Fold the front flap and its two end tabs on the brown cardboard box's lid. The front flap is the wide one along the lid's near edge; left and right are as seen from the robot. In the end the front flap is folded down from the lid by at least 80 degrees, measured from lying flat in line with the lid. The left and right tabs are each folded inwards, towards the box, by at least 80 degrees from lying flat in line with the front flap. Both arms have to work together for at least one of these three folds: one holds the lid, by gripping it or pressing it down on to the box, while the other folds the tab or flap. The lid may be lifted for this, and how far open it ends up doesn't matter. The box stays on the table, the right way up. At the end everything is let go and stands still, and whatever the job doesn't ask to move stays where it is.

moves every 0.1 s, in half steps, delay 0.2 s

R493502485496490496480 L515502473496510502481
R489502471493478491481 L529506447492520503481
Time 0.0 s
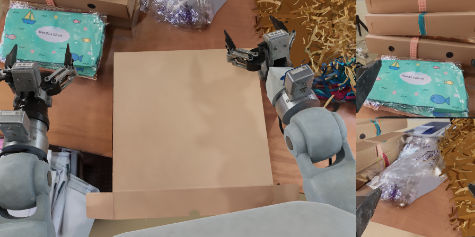C572 R531707374469528591595500532102e584697219 L428700358499524597600500501102e437699195

R493498471493478491486 L526506442491518505486e439464444
R493498471495480489477 L528506442491518505478e437460445
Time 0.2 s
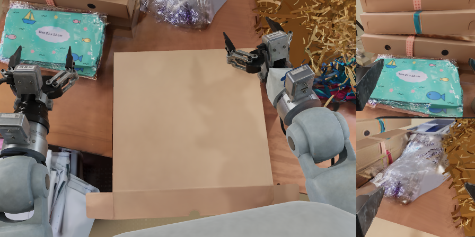C572 R529708370463532587592498540086e588696219 L432700353506526596600501494086e433697191

R489500467493478489480 L536508437491522507481
R491500471493478491487e567468517 L532508443491520505487
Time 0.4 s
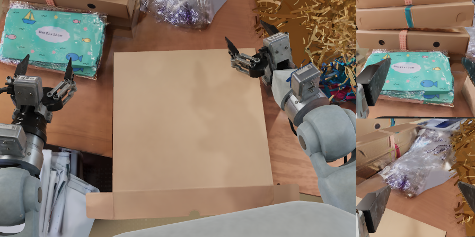C572 R528708368458535584588496546078e593693220 L434701348511529595599503488078e428693186

R491498473495478491478e568464523 L528506442492520503479
R487502467493476489481 L530506437491522505481
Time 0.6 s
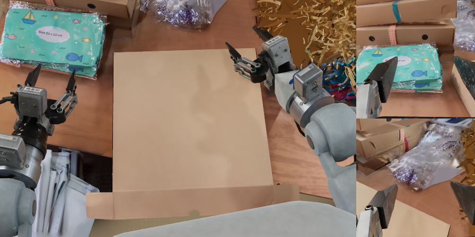C572 R528708365452539579584495553065e599690222 L438702342518532593598504480065e423690181

R487502469493478491487 L528506442493520505487
R489500471493478491480 L530506443491520505480
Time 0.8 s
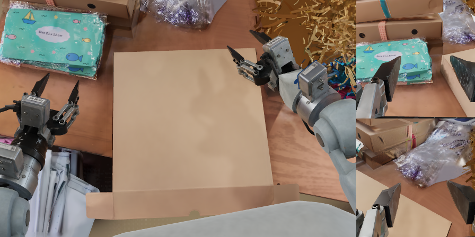C572 R526709361447543573579494561049e605687224 L441702336525535590596505472050e420686177

R489500469493476489482e559456534 L532508437491522505482
R491498473495480489488e557454534 L530506443491520505488
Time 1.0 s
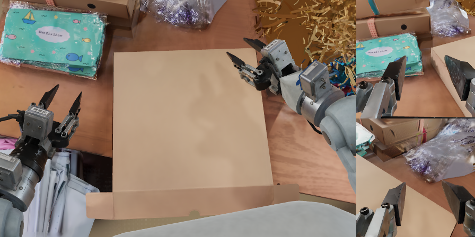C572 R525709358444546569575494566044e609684226 L444703332529537588594505467045e417682174

R489502471495478489482 L528508442491518505483
R483504464493476491485 L532508439491520505485
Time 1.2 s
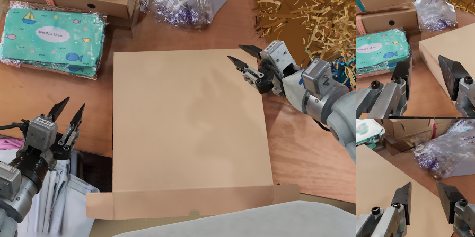C572 R524709355440550562568492572030e616679230 L448704324536541584590506458030e413677170

R489504471493478491490 L530510443492520503490e464450478
R489506471493478491490e542452544 L530510443492520503490e464450482
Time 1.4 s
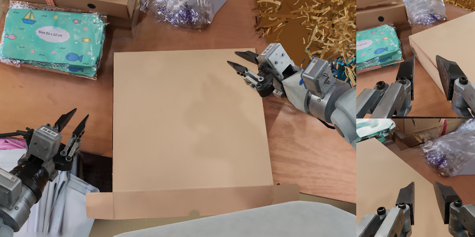C572 R522710351436554555561492579018e620676233 L451705318542544579587506451018e410672167

R491508471493476489492e543444551 L532512437491522505492
R491510471493478489495 L532510443491520505495
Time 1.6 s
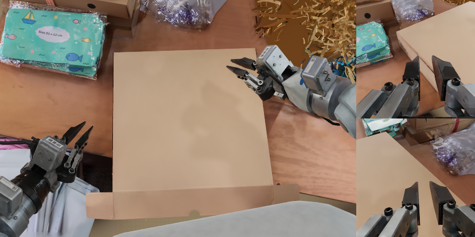C572 R521710348434557549555493583013e624671237 L454706313547547575583505445013e406668165

R489512471493480489500 L530514443491520505500
R489514469493478489500 L532516437491522505500
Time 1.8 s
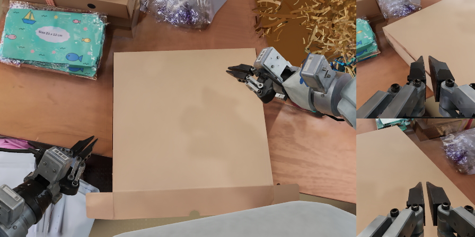C572 R520711345432561541547493588006e627667241 L458707306551550570579505439006e404663164

R491512473493478491500e522460546 L528516442491520505500
R493512473493478491494e519458550 L530514443492520503495
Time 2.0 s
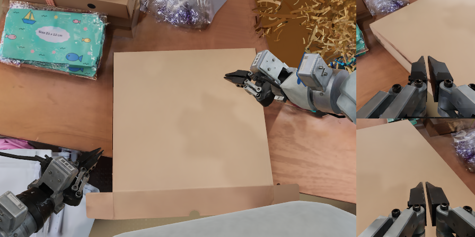C572 R518712341431564534540494592006e629664245 L461709300556553564574504432006e401659163

R493514471493478489494 L532514441492520503495
R490514475493480491500 L528516444491518505500
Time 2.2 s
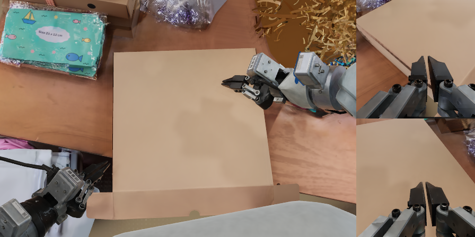C572 R517713338431567527532495595001e630661249 L464710295559555558569503427002e399656162

R495508487497488494500 L517508468496512504500
R499506492498490496500e504482522 L515506473498510502500
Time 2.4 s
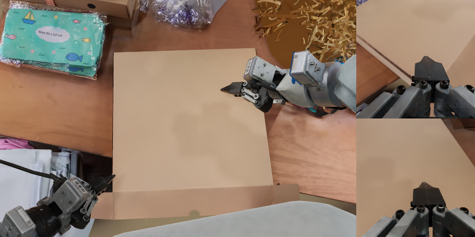C572 R516715335431570519525497597000e630659253 L467712289562558553564502423000e397653162

R495508485496490496500e506480525 L515508471496510502500
R497508488497490494500 L515510471496510502500
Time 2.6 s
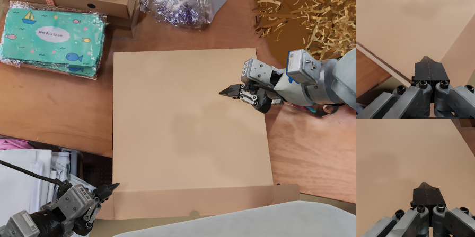C572 R516715334431571517521497598000e631658255 L469712287563559550561502421000e396651162

R497506488496492496500 L512508477496508502500
R499504494498494498500 L512506479496506502500
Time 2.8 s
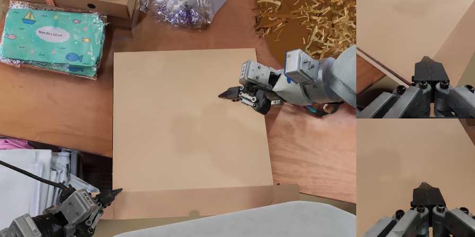C572 R515716332432572513518498598000e631657257 L470713284565560547558501419000e395650162

R499506494498494498500 L510504483498506502500
R497504494e502488516 L510504483498506500500
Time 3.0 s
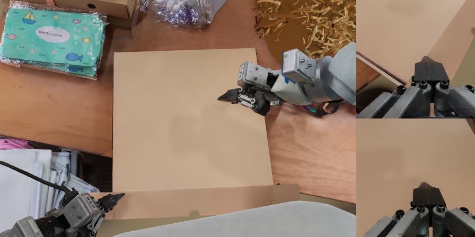C572 R515716331433573511515499599000e630657259 L471714282565561545557501418000e394649163

R497504494498496498500e504484517 L508504485498506500500
R501504492498494496500 L508506485498506502500
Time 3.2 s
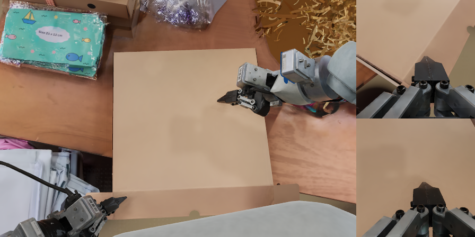C572 R514717331433573510514500599000e631656260 L472714281566561543555500416000e394649163

R498502496 L505504488
L505502492
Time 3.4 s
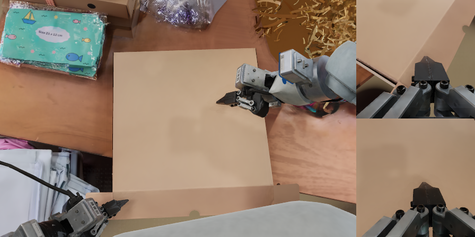C572 R514717329433574508512500599000e631655261 L472714279566562542553500415000e393648163

L502502496
hold
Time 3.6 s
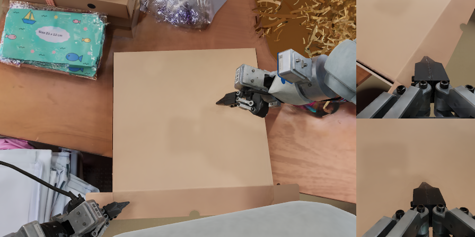C572 R514717329434574508512500599000e631655261 L473714279567562541553500415000e393648163

hold
hold
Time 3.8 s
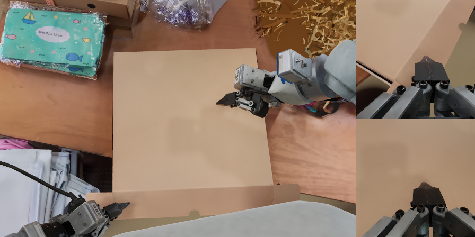C572 R514717329434575508512500599000e631655261 L473715279567562541553500415000e393648163

R497524494 L499520494
R491546487 L497538488
R493554485 L493550485
R499548492 L493552485
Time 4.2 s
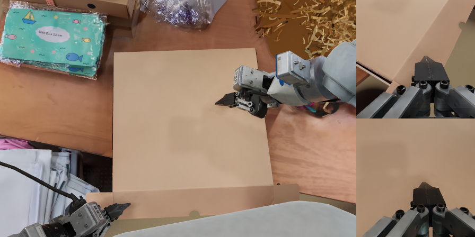C572 R513721329434575508512499599000e630656261 L473718278567562541552501415000e393648163

R502536498 L493552485
R500528498 L493550487
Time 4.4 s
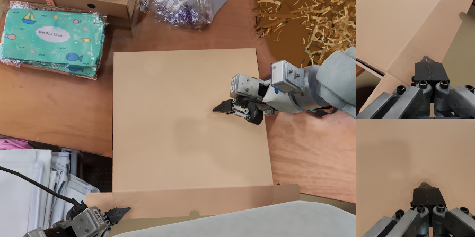C572 R513726328434575508511500599000e629658260 L473723276567562541552500415000e394648162

R500520498e501496508 L494544495
R500516498e503492508 L496536502
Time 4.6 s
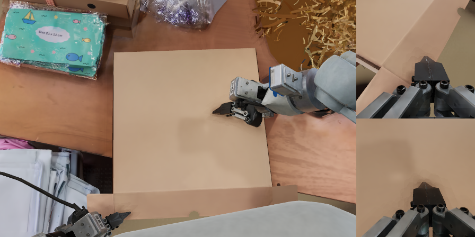C572 R513728328434575508511500599000e629658260 L472726275567562541552500415000e394649162

R504514496 L499534512
R506514497 L498536518
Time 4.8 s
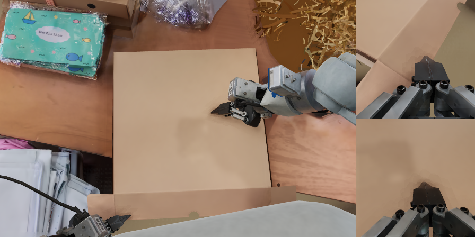C572 R512728328433574508511499599000e629658261 L472731274567562541552500415000e395651163

R507514495 L497522514
R507514495 L496516516
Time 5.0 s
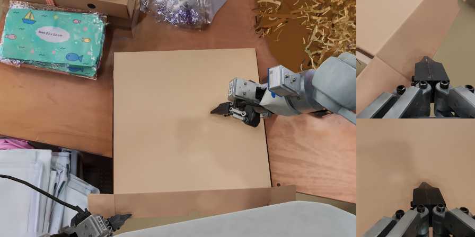C572 R512728328433574508511499599000e629658261 L472735276567562541552500415000e395653164

R507514495 L498516520
R507514495 L498518520
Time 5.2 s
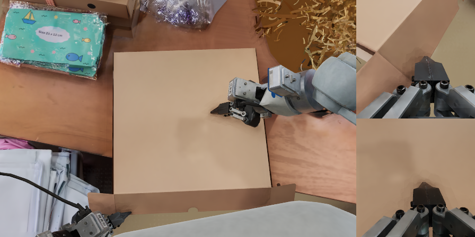C572 R512728328433574508511499599000e629658261 L472736277567562541552500415000e395655166

R507514495e503490506 L498514518
R507514495e503488508 L498510516
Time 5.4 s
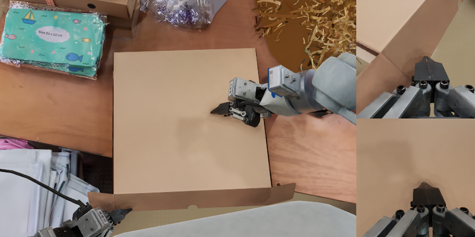C572 R512728328433574508511499599000e629658261 L472737279567562541552500415000e395657167

R509514495 L498506516
R509514495 L499506514
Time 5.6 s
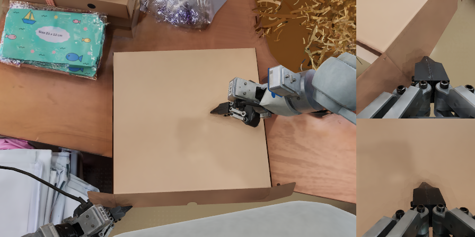C572 R512728328433574508511499599000e629657262 L472738280567562541552500415000e395659168

R509514495 L499504514
R509514495 L497504514
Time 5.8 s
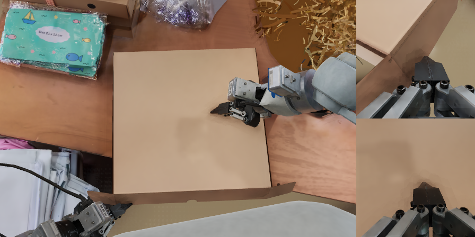C572 R512728328433574508511499599000e630656262 L472739282567562541552500415000e395660169

R509514495 L497504510
R509514495 L497502506
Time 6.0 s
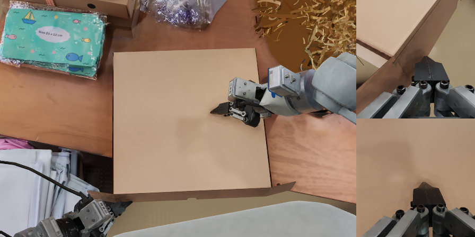C572 R512728328433574508511499599000e630656262 L472739283567562541552500415000e395661170

R509514495
R509514495
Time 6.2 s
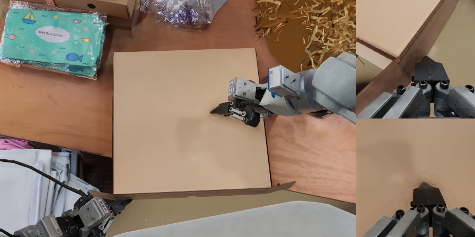C572 R512728328433574508511499599000e630656262 L471739283567562541552500415000e395661170

R509514495
R509514495
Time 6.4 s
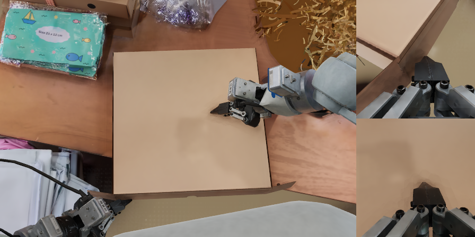C572 R512728328433574508511499599000e630656262 L471739283567562541552500415000e395661170

R509514495
R509514495
R509514495
R509514495
R509514495
R509514495
R509514495
R533486475496498498514 L492478483499500492500
R557460453494496499507 L483456468497502486500
R561462450498494502509 L475456471499502486500
R553482451 L475460485499500486500
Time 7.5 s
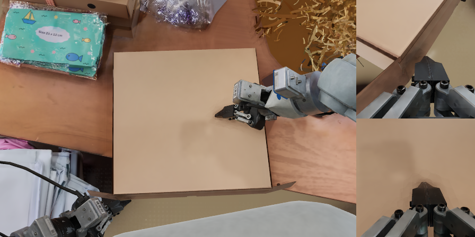C572 R518725324433574506510502599007e634649260 L470735281570558540552496415000e394658168

R553496451496496500500 L477468490499500488500
R553498451496494500510 L474472495499502488500
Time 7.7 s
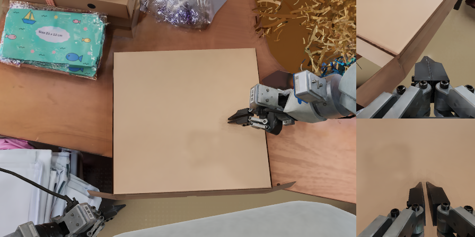C572 R524723320432573505509501600010e637640257 L468730279574554540552492415000e394655167

R555500451498494502509 L474472497497502486500
R553504451496496502506 L472476501499500488500
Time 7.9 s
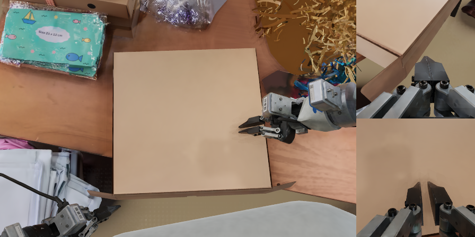C572 R529723315432573502506503600013e640631255 L466727278577550540551490415000e393653166

R556508447494496499510 L474478501499500488500
R556508447496496500509 L476476502499500486500
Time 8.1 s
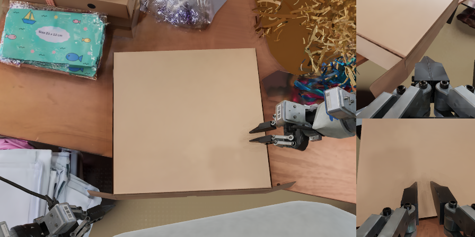C572 R534722311431572501505503600019e641622254 L464723279579546539550487415000e392652166

R555508449496496500507 L476478504499500486500
R556510447496496502510 L473478505499500486500
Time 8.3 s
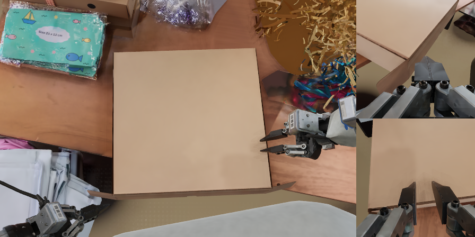C572 R539723307431572500504504600024e641616253 L462721279581543539549484415000e392652167

R557512451496496502509 L473480505499500486500
R555514455496496500506 L475482506499500488500
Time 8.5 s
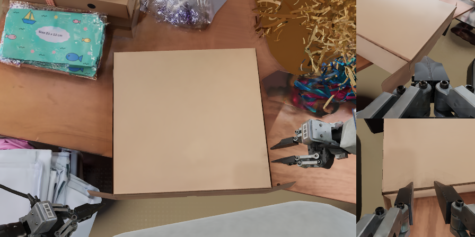C572 R545723301430571498501505600030e641607254 L459718279584537539548480415000e392652167

R535508471 L483490504499500494500
R528506477496498498508 L487492505500500496500
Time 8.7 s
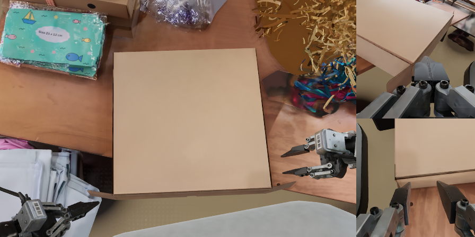C572 R549724297430571496500506600035e640603254 L458716280586533539547478415000e391652168

R526506477498498500508 L490490503501502494500
R528506479498498500506 L488492503501502494500
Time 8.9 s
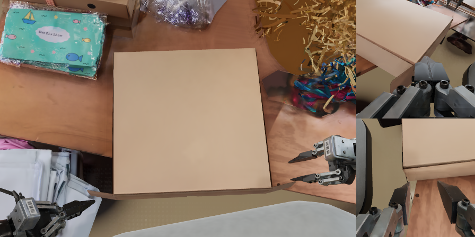C572 R552725295430571495499507600037e640600254 L456715280587532539547476415000e391653168

R524506480 L490494503501500494500
R518504486 L494496501
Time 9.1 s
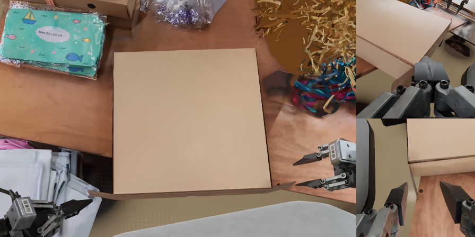C572 R555725292430571494498507600043e639598255 L455714281588529539546475415000e390653169

R516504485 L496496500498500498500
R515504487 L496494500498500496500
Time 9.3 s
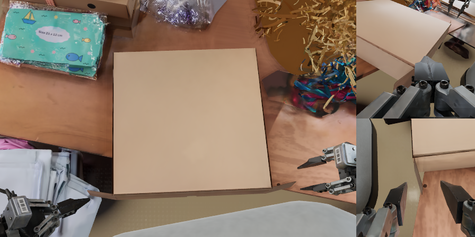C572 R557726291430571493498507600044e639597255 L454713281588527539546474415000e390653169

R515504489 L494496501
R513504489498498502500 L494498501500502498500
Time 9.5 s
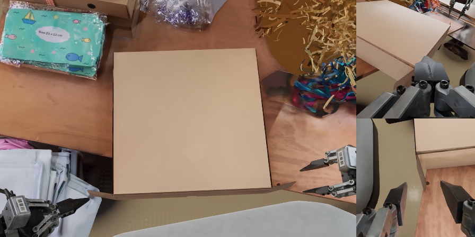C572 R558726290430571493498507600044e639596255 L454713281588526539545473415000e390654170

R511502491 L496496500
R507502495
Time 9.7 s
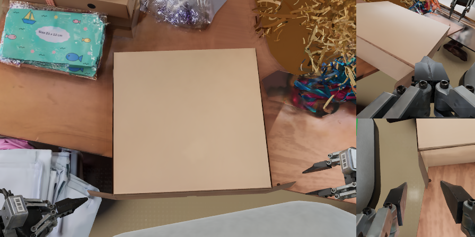C572 R560726289430571492497508600044e638596255 L453712281589525538545472415000e390654170

R502500496
hold
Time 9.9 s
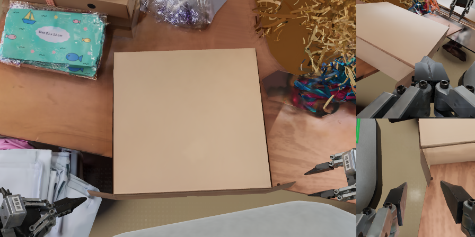C572 R560726288429570492497508600044e638596255 L453712281589525538544472415000e390654170

hold
hold
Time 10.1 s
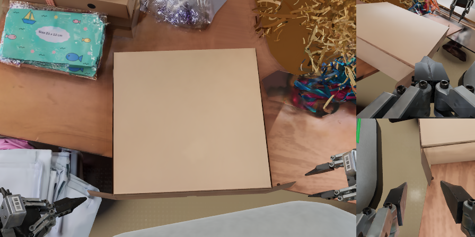C572 R560726288430570492497508600044e639597255 L453712281589525538544473415000e390654170

R480520500500500500494
R458540498498500500494
R448542497498500502484
R454536499500500502487
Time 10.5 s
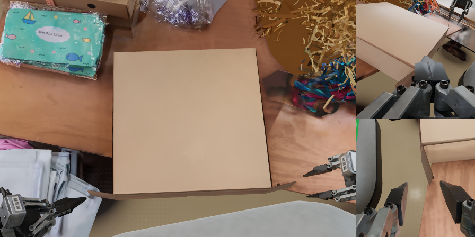C572 R557731287430571491497509600039e640601255 L453712281589525538544473415000e390654170

R476518502500500500465
R492504503500500500471
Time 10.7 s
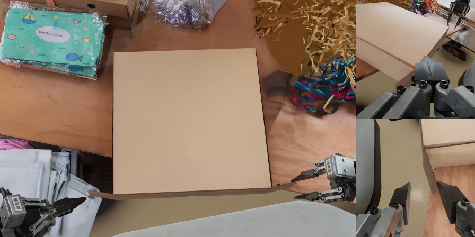C572 R552735287430571491497510599029e641607254 L453712281589525538544473415000e390654170

R500498504502500500483
hold
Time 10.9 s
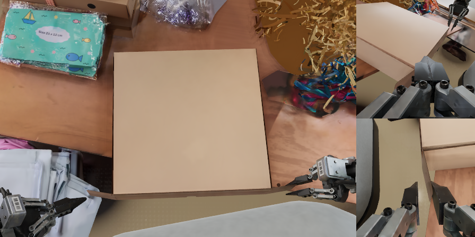C572 R551735287430571491497510599002e641609254 L453712281589525538544473415000e390654170

hold
hold
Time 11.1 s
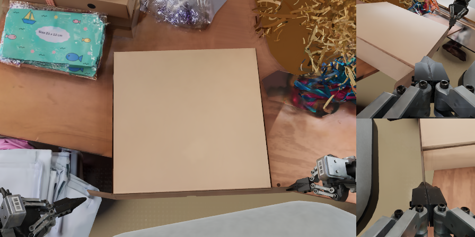C572 R551735287430571492497509600002e641609254 L453712281589525538544473415000e390654170

R498488498498498500498
R498478498494498499498
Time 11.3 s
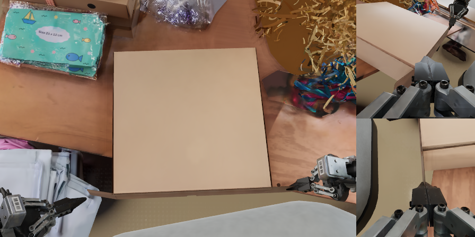C572 R552735288430571492497509600002e641609254 L453712281589525538544473415000e390654170

R498458504490500499498
R497444508488500501498
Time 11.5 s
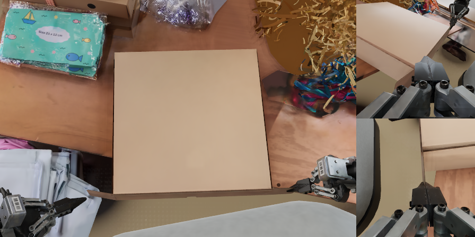C572 R551733286430571489497512599002e641608254 L453712281589525538544473415000e390654170

R499436512488500501498
R499436514486500499498
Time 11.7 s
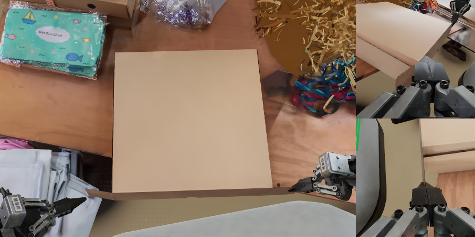C572 R551728286430570485497518598002e640605254 L453712281589525538544473415000e390654170

R499440514488500499498
R496446516490500501498
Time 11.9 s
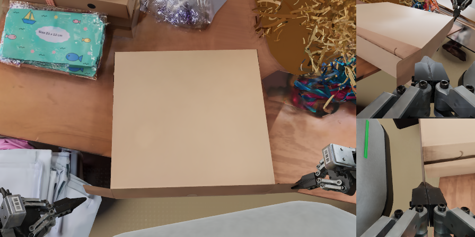C572 R552722287430569481497524597002e640601254 L453712281589525538544473415000e390654170

R499460514492500499498
R501470514496500500498
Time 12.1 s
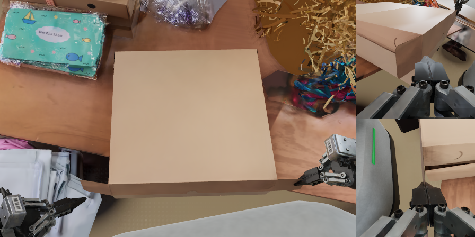C572 R551717288430568479497527596002e639599254 L453712281589525538544473415000e390654170

R501484510
R501496506
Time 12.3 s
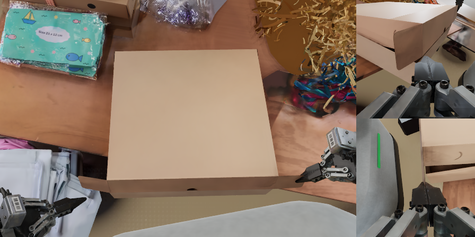C572 R551713289430568476497530595002e639598253 L453712281589525538544473415000e390654170

R500500504
R500500504
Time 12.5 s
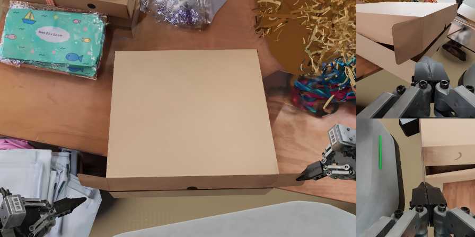C572 R551712289430568476497530595002e639598253 L453712281589525538544473415000e390654170

R501498506
R502498504
R500500504
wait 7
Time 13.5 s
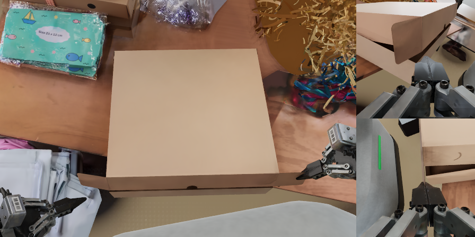C572 R551712289430568477497530595002e639598253 L453712281589525538544473415000e389654171

L498504524
L497506548498502498500
L501510554
L505514547
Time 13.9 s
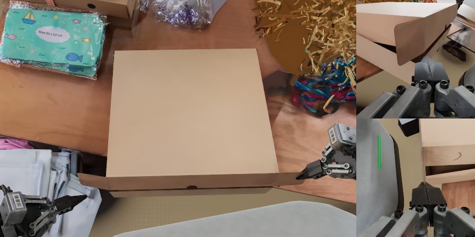C572 R551712289430568477497530595002e639598253 L453712283589525537544472414000e389655173

L514516538
L521512536
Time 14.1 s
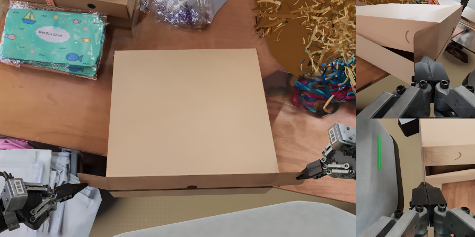C572 R551712289430568477497530595002e639598253 L453714289590525537543472414000e387659178

L525510527
L528506521
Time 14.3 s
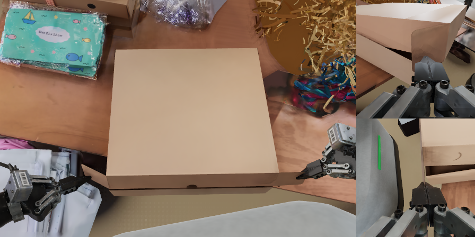C572 R551712289430568477497530595002e639598253 L455715293590525537543472414000e388662181

L525504513
L523500508
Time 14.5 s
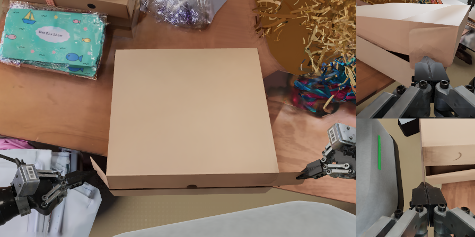C572 R551712289430568477497530595002e639598253 L458716295589525537543471415000e388664182

L518500506
L516500504
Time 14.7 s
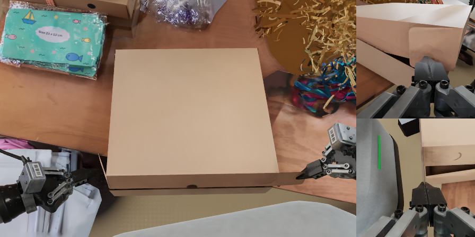C572 R551712289430568477497530595002e639598253 L460716296589525537543472414000e389665183

L510500503
L506500501
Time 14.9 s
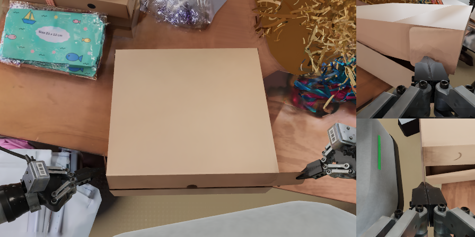C572 R551712289430568477497530595002e639598253 L461716296590525537543472414000e389665183

L497514490
L490526477
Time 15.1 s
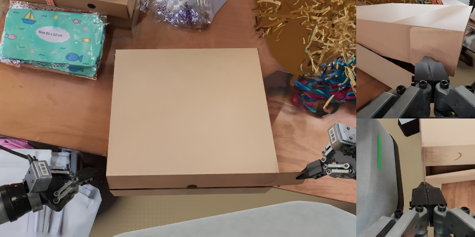C572 R551712289430568477497530595002e639598253 L462716296590525537543472414000e389666183

L490532463
L494526461
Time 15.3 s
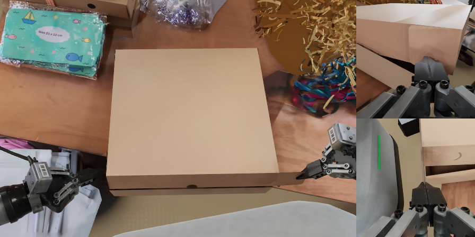C572 R551712289430568477497530595002e639598253 L461718294590524537543472414000e390665182

L499520466
L510512481
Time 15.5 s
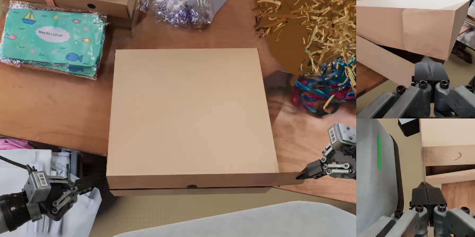C572 R551712289430568477497530595002e639598253 L461720290590525537543472414000e390664179

L517506494
L520502500
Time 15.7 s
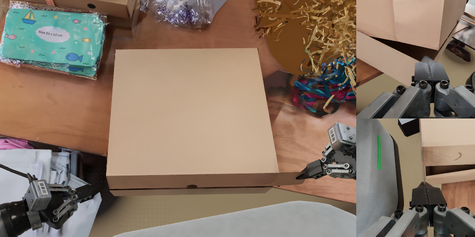C572 R551712289430568477497530595002e639598253 L461722288590525537543472414000e391664178

L516502500
L514500503
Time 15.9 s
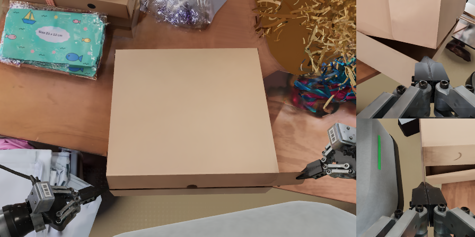C572 R551712289430568477497530595002e639598253 L463722287590525537543472414000e391664178

L513500507
L515502510
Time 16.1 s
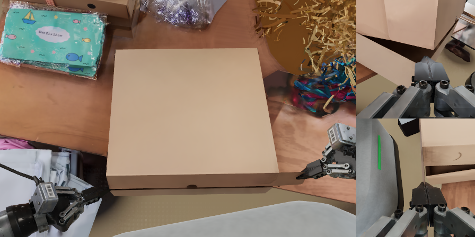C572 R551712289430568477497530595002e639598253 L464722287590525537543471414000e392664178

L515502510
L510500505
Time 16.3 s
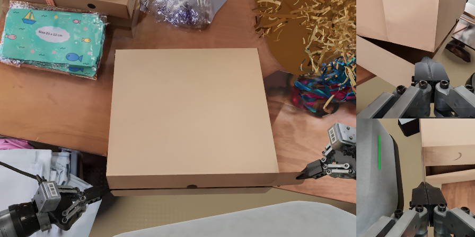C572 R551712289430568477497530595002e639598253 L465722288590525537543472414000e392665178

L506498503
L502500502
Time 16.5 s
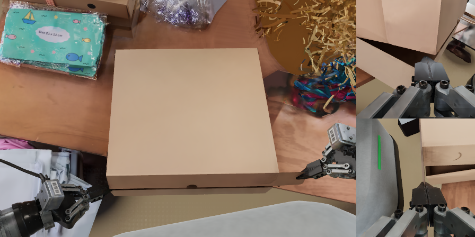C572 R551712289430568477497530595002e639598253 L466722289590525537543472414000e392666178

hold
hold
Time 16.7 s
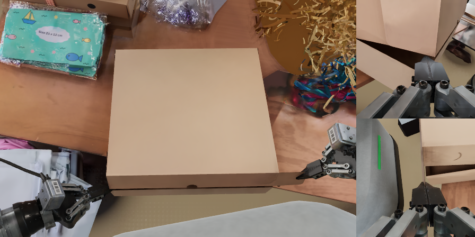C572 R551712289430568477497530595002e639598253 L466722289590525537543472414000e392666178

R500500500500500500526
R500500500500500500526
R500500500500500500521
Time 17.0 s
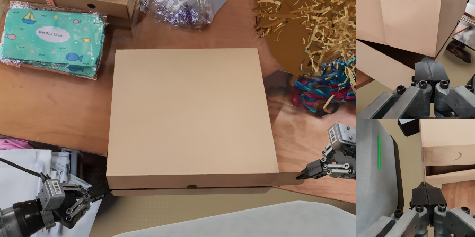C572 R551712289430568477497530595006e639598253 L467722289590525537543472414000e392666178

R500500500500500500506
hold
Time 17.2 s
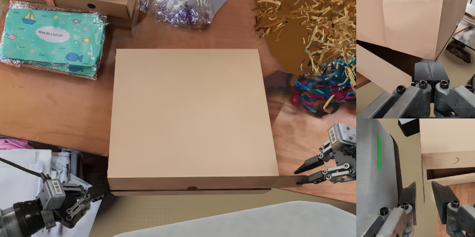C572 R551712289430568477497530595026e639598253 L467722289590525537543472414000e392666178

hold
hold
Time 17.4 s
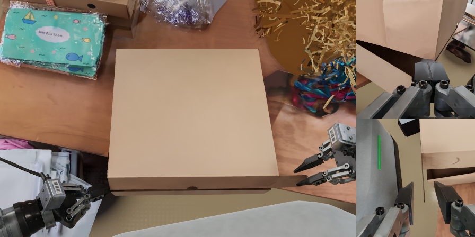C572 R551712289430568477497530595027e639598253 L467722289590525537543472414000e392666178

hold
R500516518500508498500
R499532534502516496500
R500524524502512498500
R498514522498510498500
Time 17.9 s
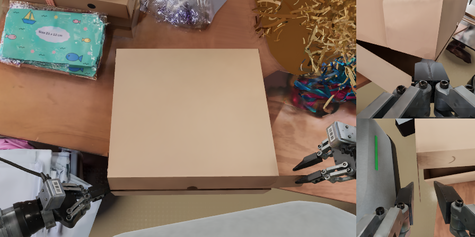C572 R551715293430569481503529596027e640600253 L467722289590525537543472414000e392666178

R497512530498514496500
R497506526502510496500
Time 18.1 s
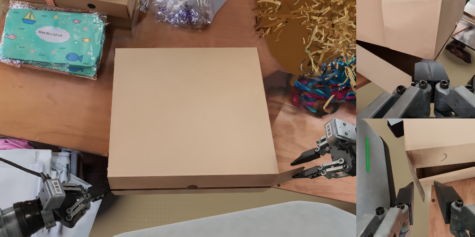C572 R551717294430569483506530595027e640602253 L467722289590525537543472414000e392666178

R492504517502510496500
R482504514500512496500
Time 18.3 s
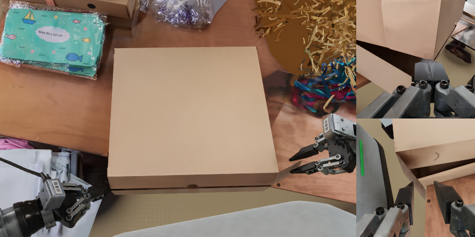C572 R550718297430570486510530595027e640603253 L467722289590525537543472414000e392666178

R481502510498510498500
R483500506500508498500
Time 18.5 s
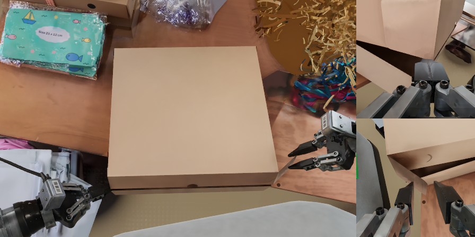C572 R550718299431571489514529595027e640603253 L467722289590525537543472414000e392666178

R485500507500508498500
R484500500500506498500
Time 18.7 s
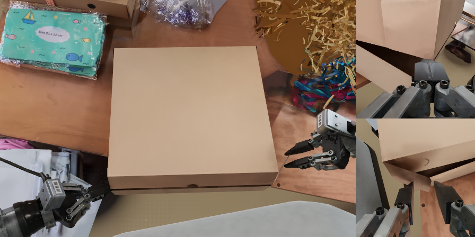C572 R548719300431572491518529594027e640603253 L467722289590525537543472414000e392666178

R488500501500504498500
R488500499500506500500
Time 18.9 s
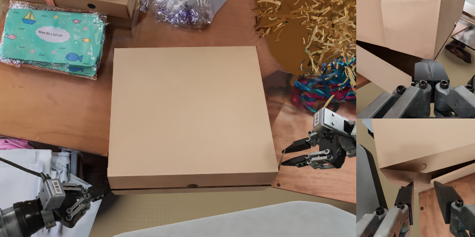C572 R546719301432573494522528593027e640603253 L467722289590525537543472414000e392666178

R488500501500506498500
R492500495
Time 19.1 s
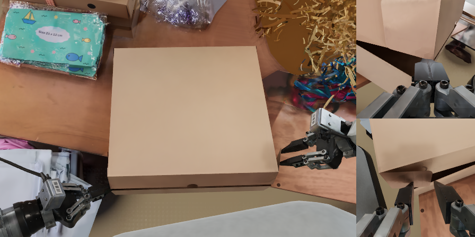C572 R545719302432573495524528593027e640603253 L467722289590525537543472414000e392666178

R496498498
hold
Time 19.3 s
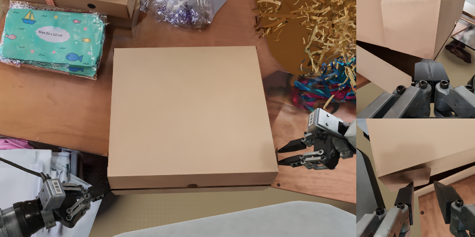C572 R544719301432573496525528593027e640603253 L467722289590525537543472414000e392666178

hold
R518494502 L498508498
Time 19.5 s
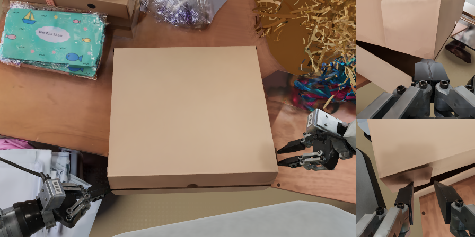C572 R544719301432573496525528593027e640602253 L467722289590525537543472414000e392666178

R536488502 L494518497
R549482497500502500513 L484520494
R549474491498502500513 L477518492
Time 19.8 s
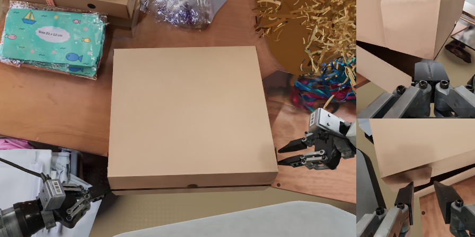C572 R547717301432573496524528593027e639599253 L466723289590525537543472414000e393666178

R546470484498500498524 L465508486
R540468484500500498517 L454502481
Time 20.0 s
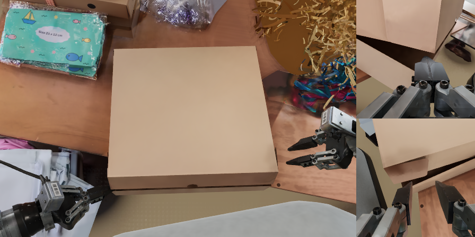C572 R551714300431573496525529593037e638593253 L465725288590524537543472414000e393666178

R526474480500500498526 L450488481498498502530
R514484483498500500518 L454478481498498502530
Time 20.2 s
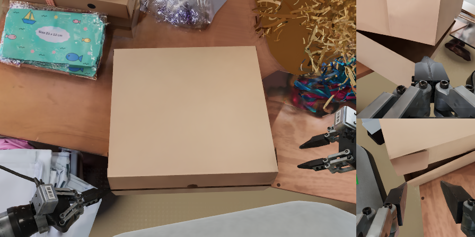C572 R555710299432573496525528593052e636586252 L460725286590524537543472414000e392664177

R507488487498500500511 L462474482500500502524
R507492491 L475482487500502502507
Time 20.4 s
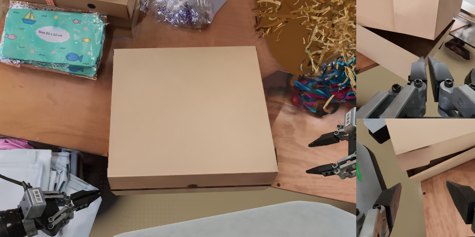C572 R557709298432573496525528593062e635583251 L457723285589525537544471415015e391662176

R503496494 L481484490500500502540
R500500496 L485482492500500500540
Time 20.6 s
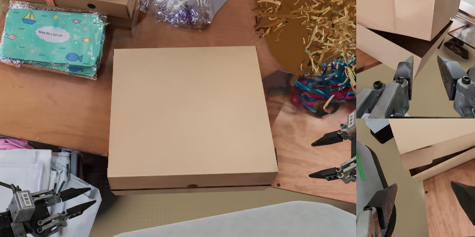C572 R558708297432573496525528593069e634581250 L453720283589525537543471415030e389658175

L487484493500500500529
L488486495500500502510
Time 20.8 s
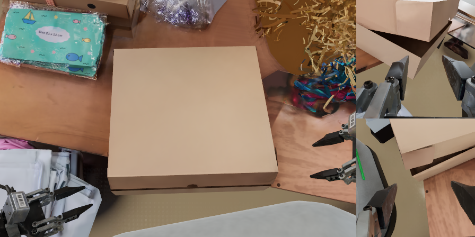C572 R558707297432573496525528593069e634580250 L451719282589525537544471415060e389657174

L492488495e486476503
L492488495e483476504
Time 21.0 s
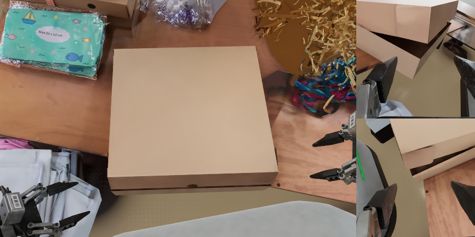C572 R558707297432573496525528593069e634580250 L450717282589525538544471415070e388655174

L493490493
L492490495
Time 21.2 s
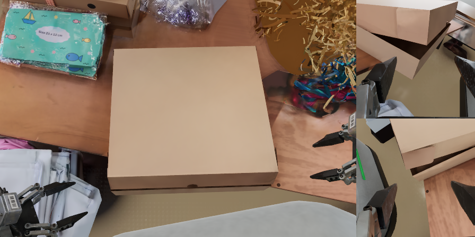C572 R558707297432573496525528593069e634580250 L449716282589525537544471415070e387653174

L494494497
hold
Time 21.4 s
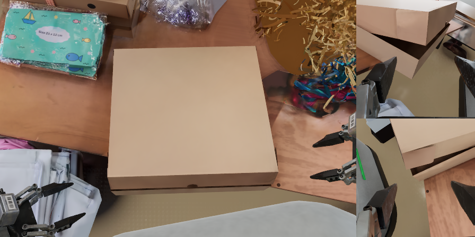C572 R558708297432573496525528593069e634580250 L448715281589526538544471415070e386652174

hold
hold
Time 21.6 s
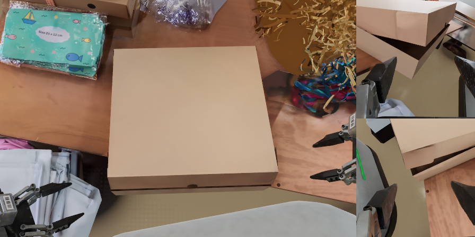C572 R558708297432573496525528593069e634580250 L448715281589526537544471415070e386652174

hold
hold
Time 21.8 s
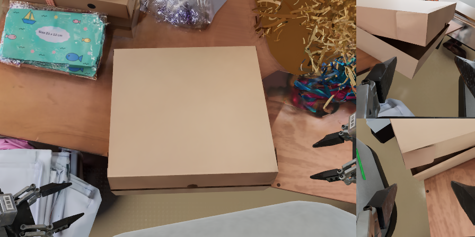C572 R558708297432573496525528593069e634580250 L448715281589526537544471415070e386652174

hold
hold
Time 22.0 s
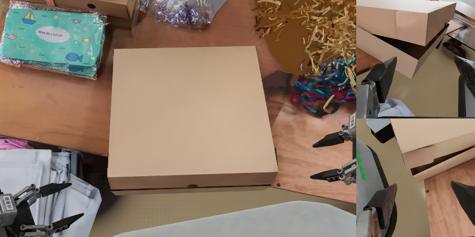C572 R558708297432573496525528593069e634580250 L448715281589526537544471415070e386652174

hold
hold
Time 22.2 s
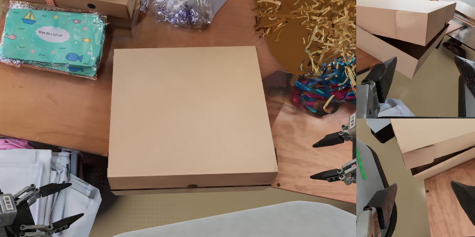C572 R558708297432573496525528593069e634580250 L448715281589526537544471415070e386652174

hold
hold
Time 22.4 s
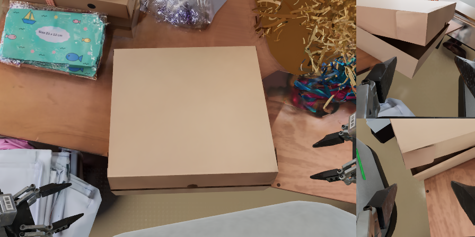C572 R558708297432573496525528593069e634580250 L448715281589526537544471415070e386652174

hold
hold
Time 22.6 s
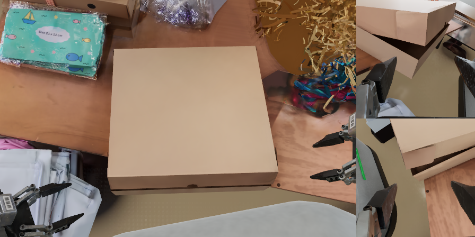C572 R558708297432573496525528593069e634580250 L448715281589526537544471415070e386652174

done
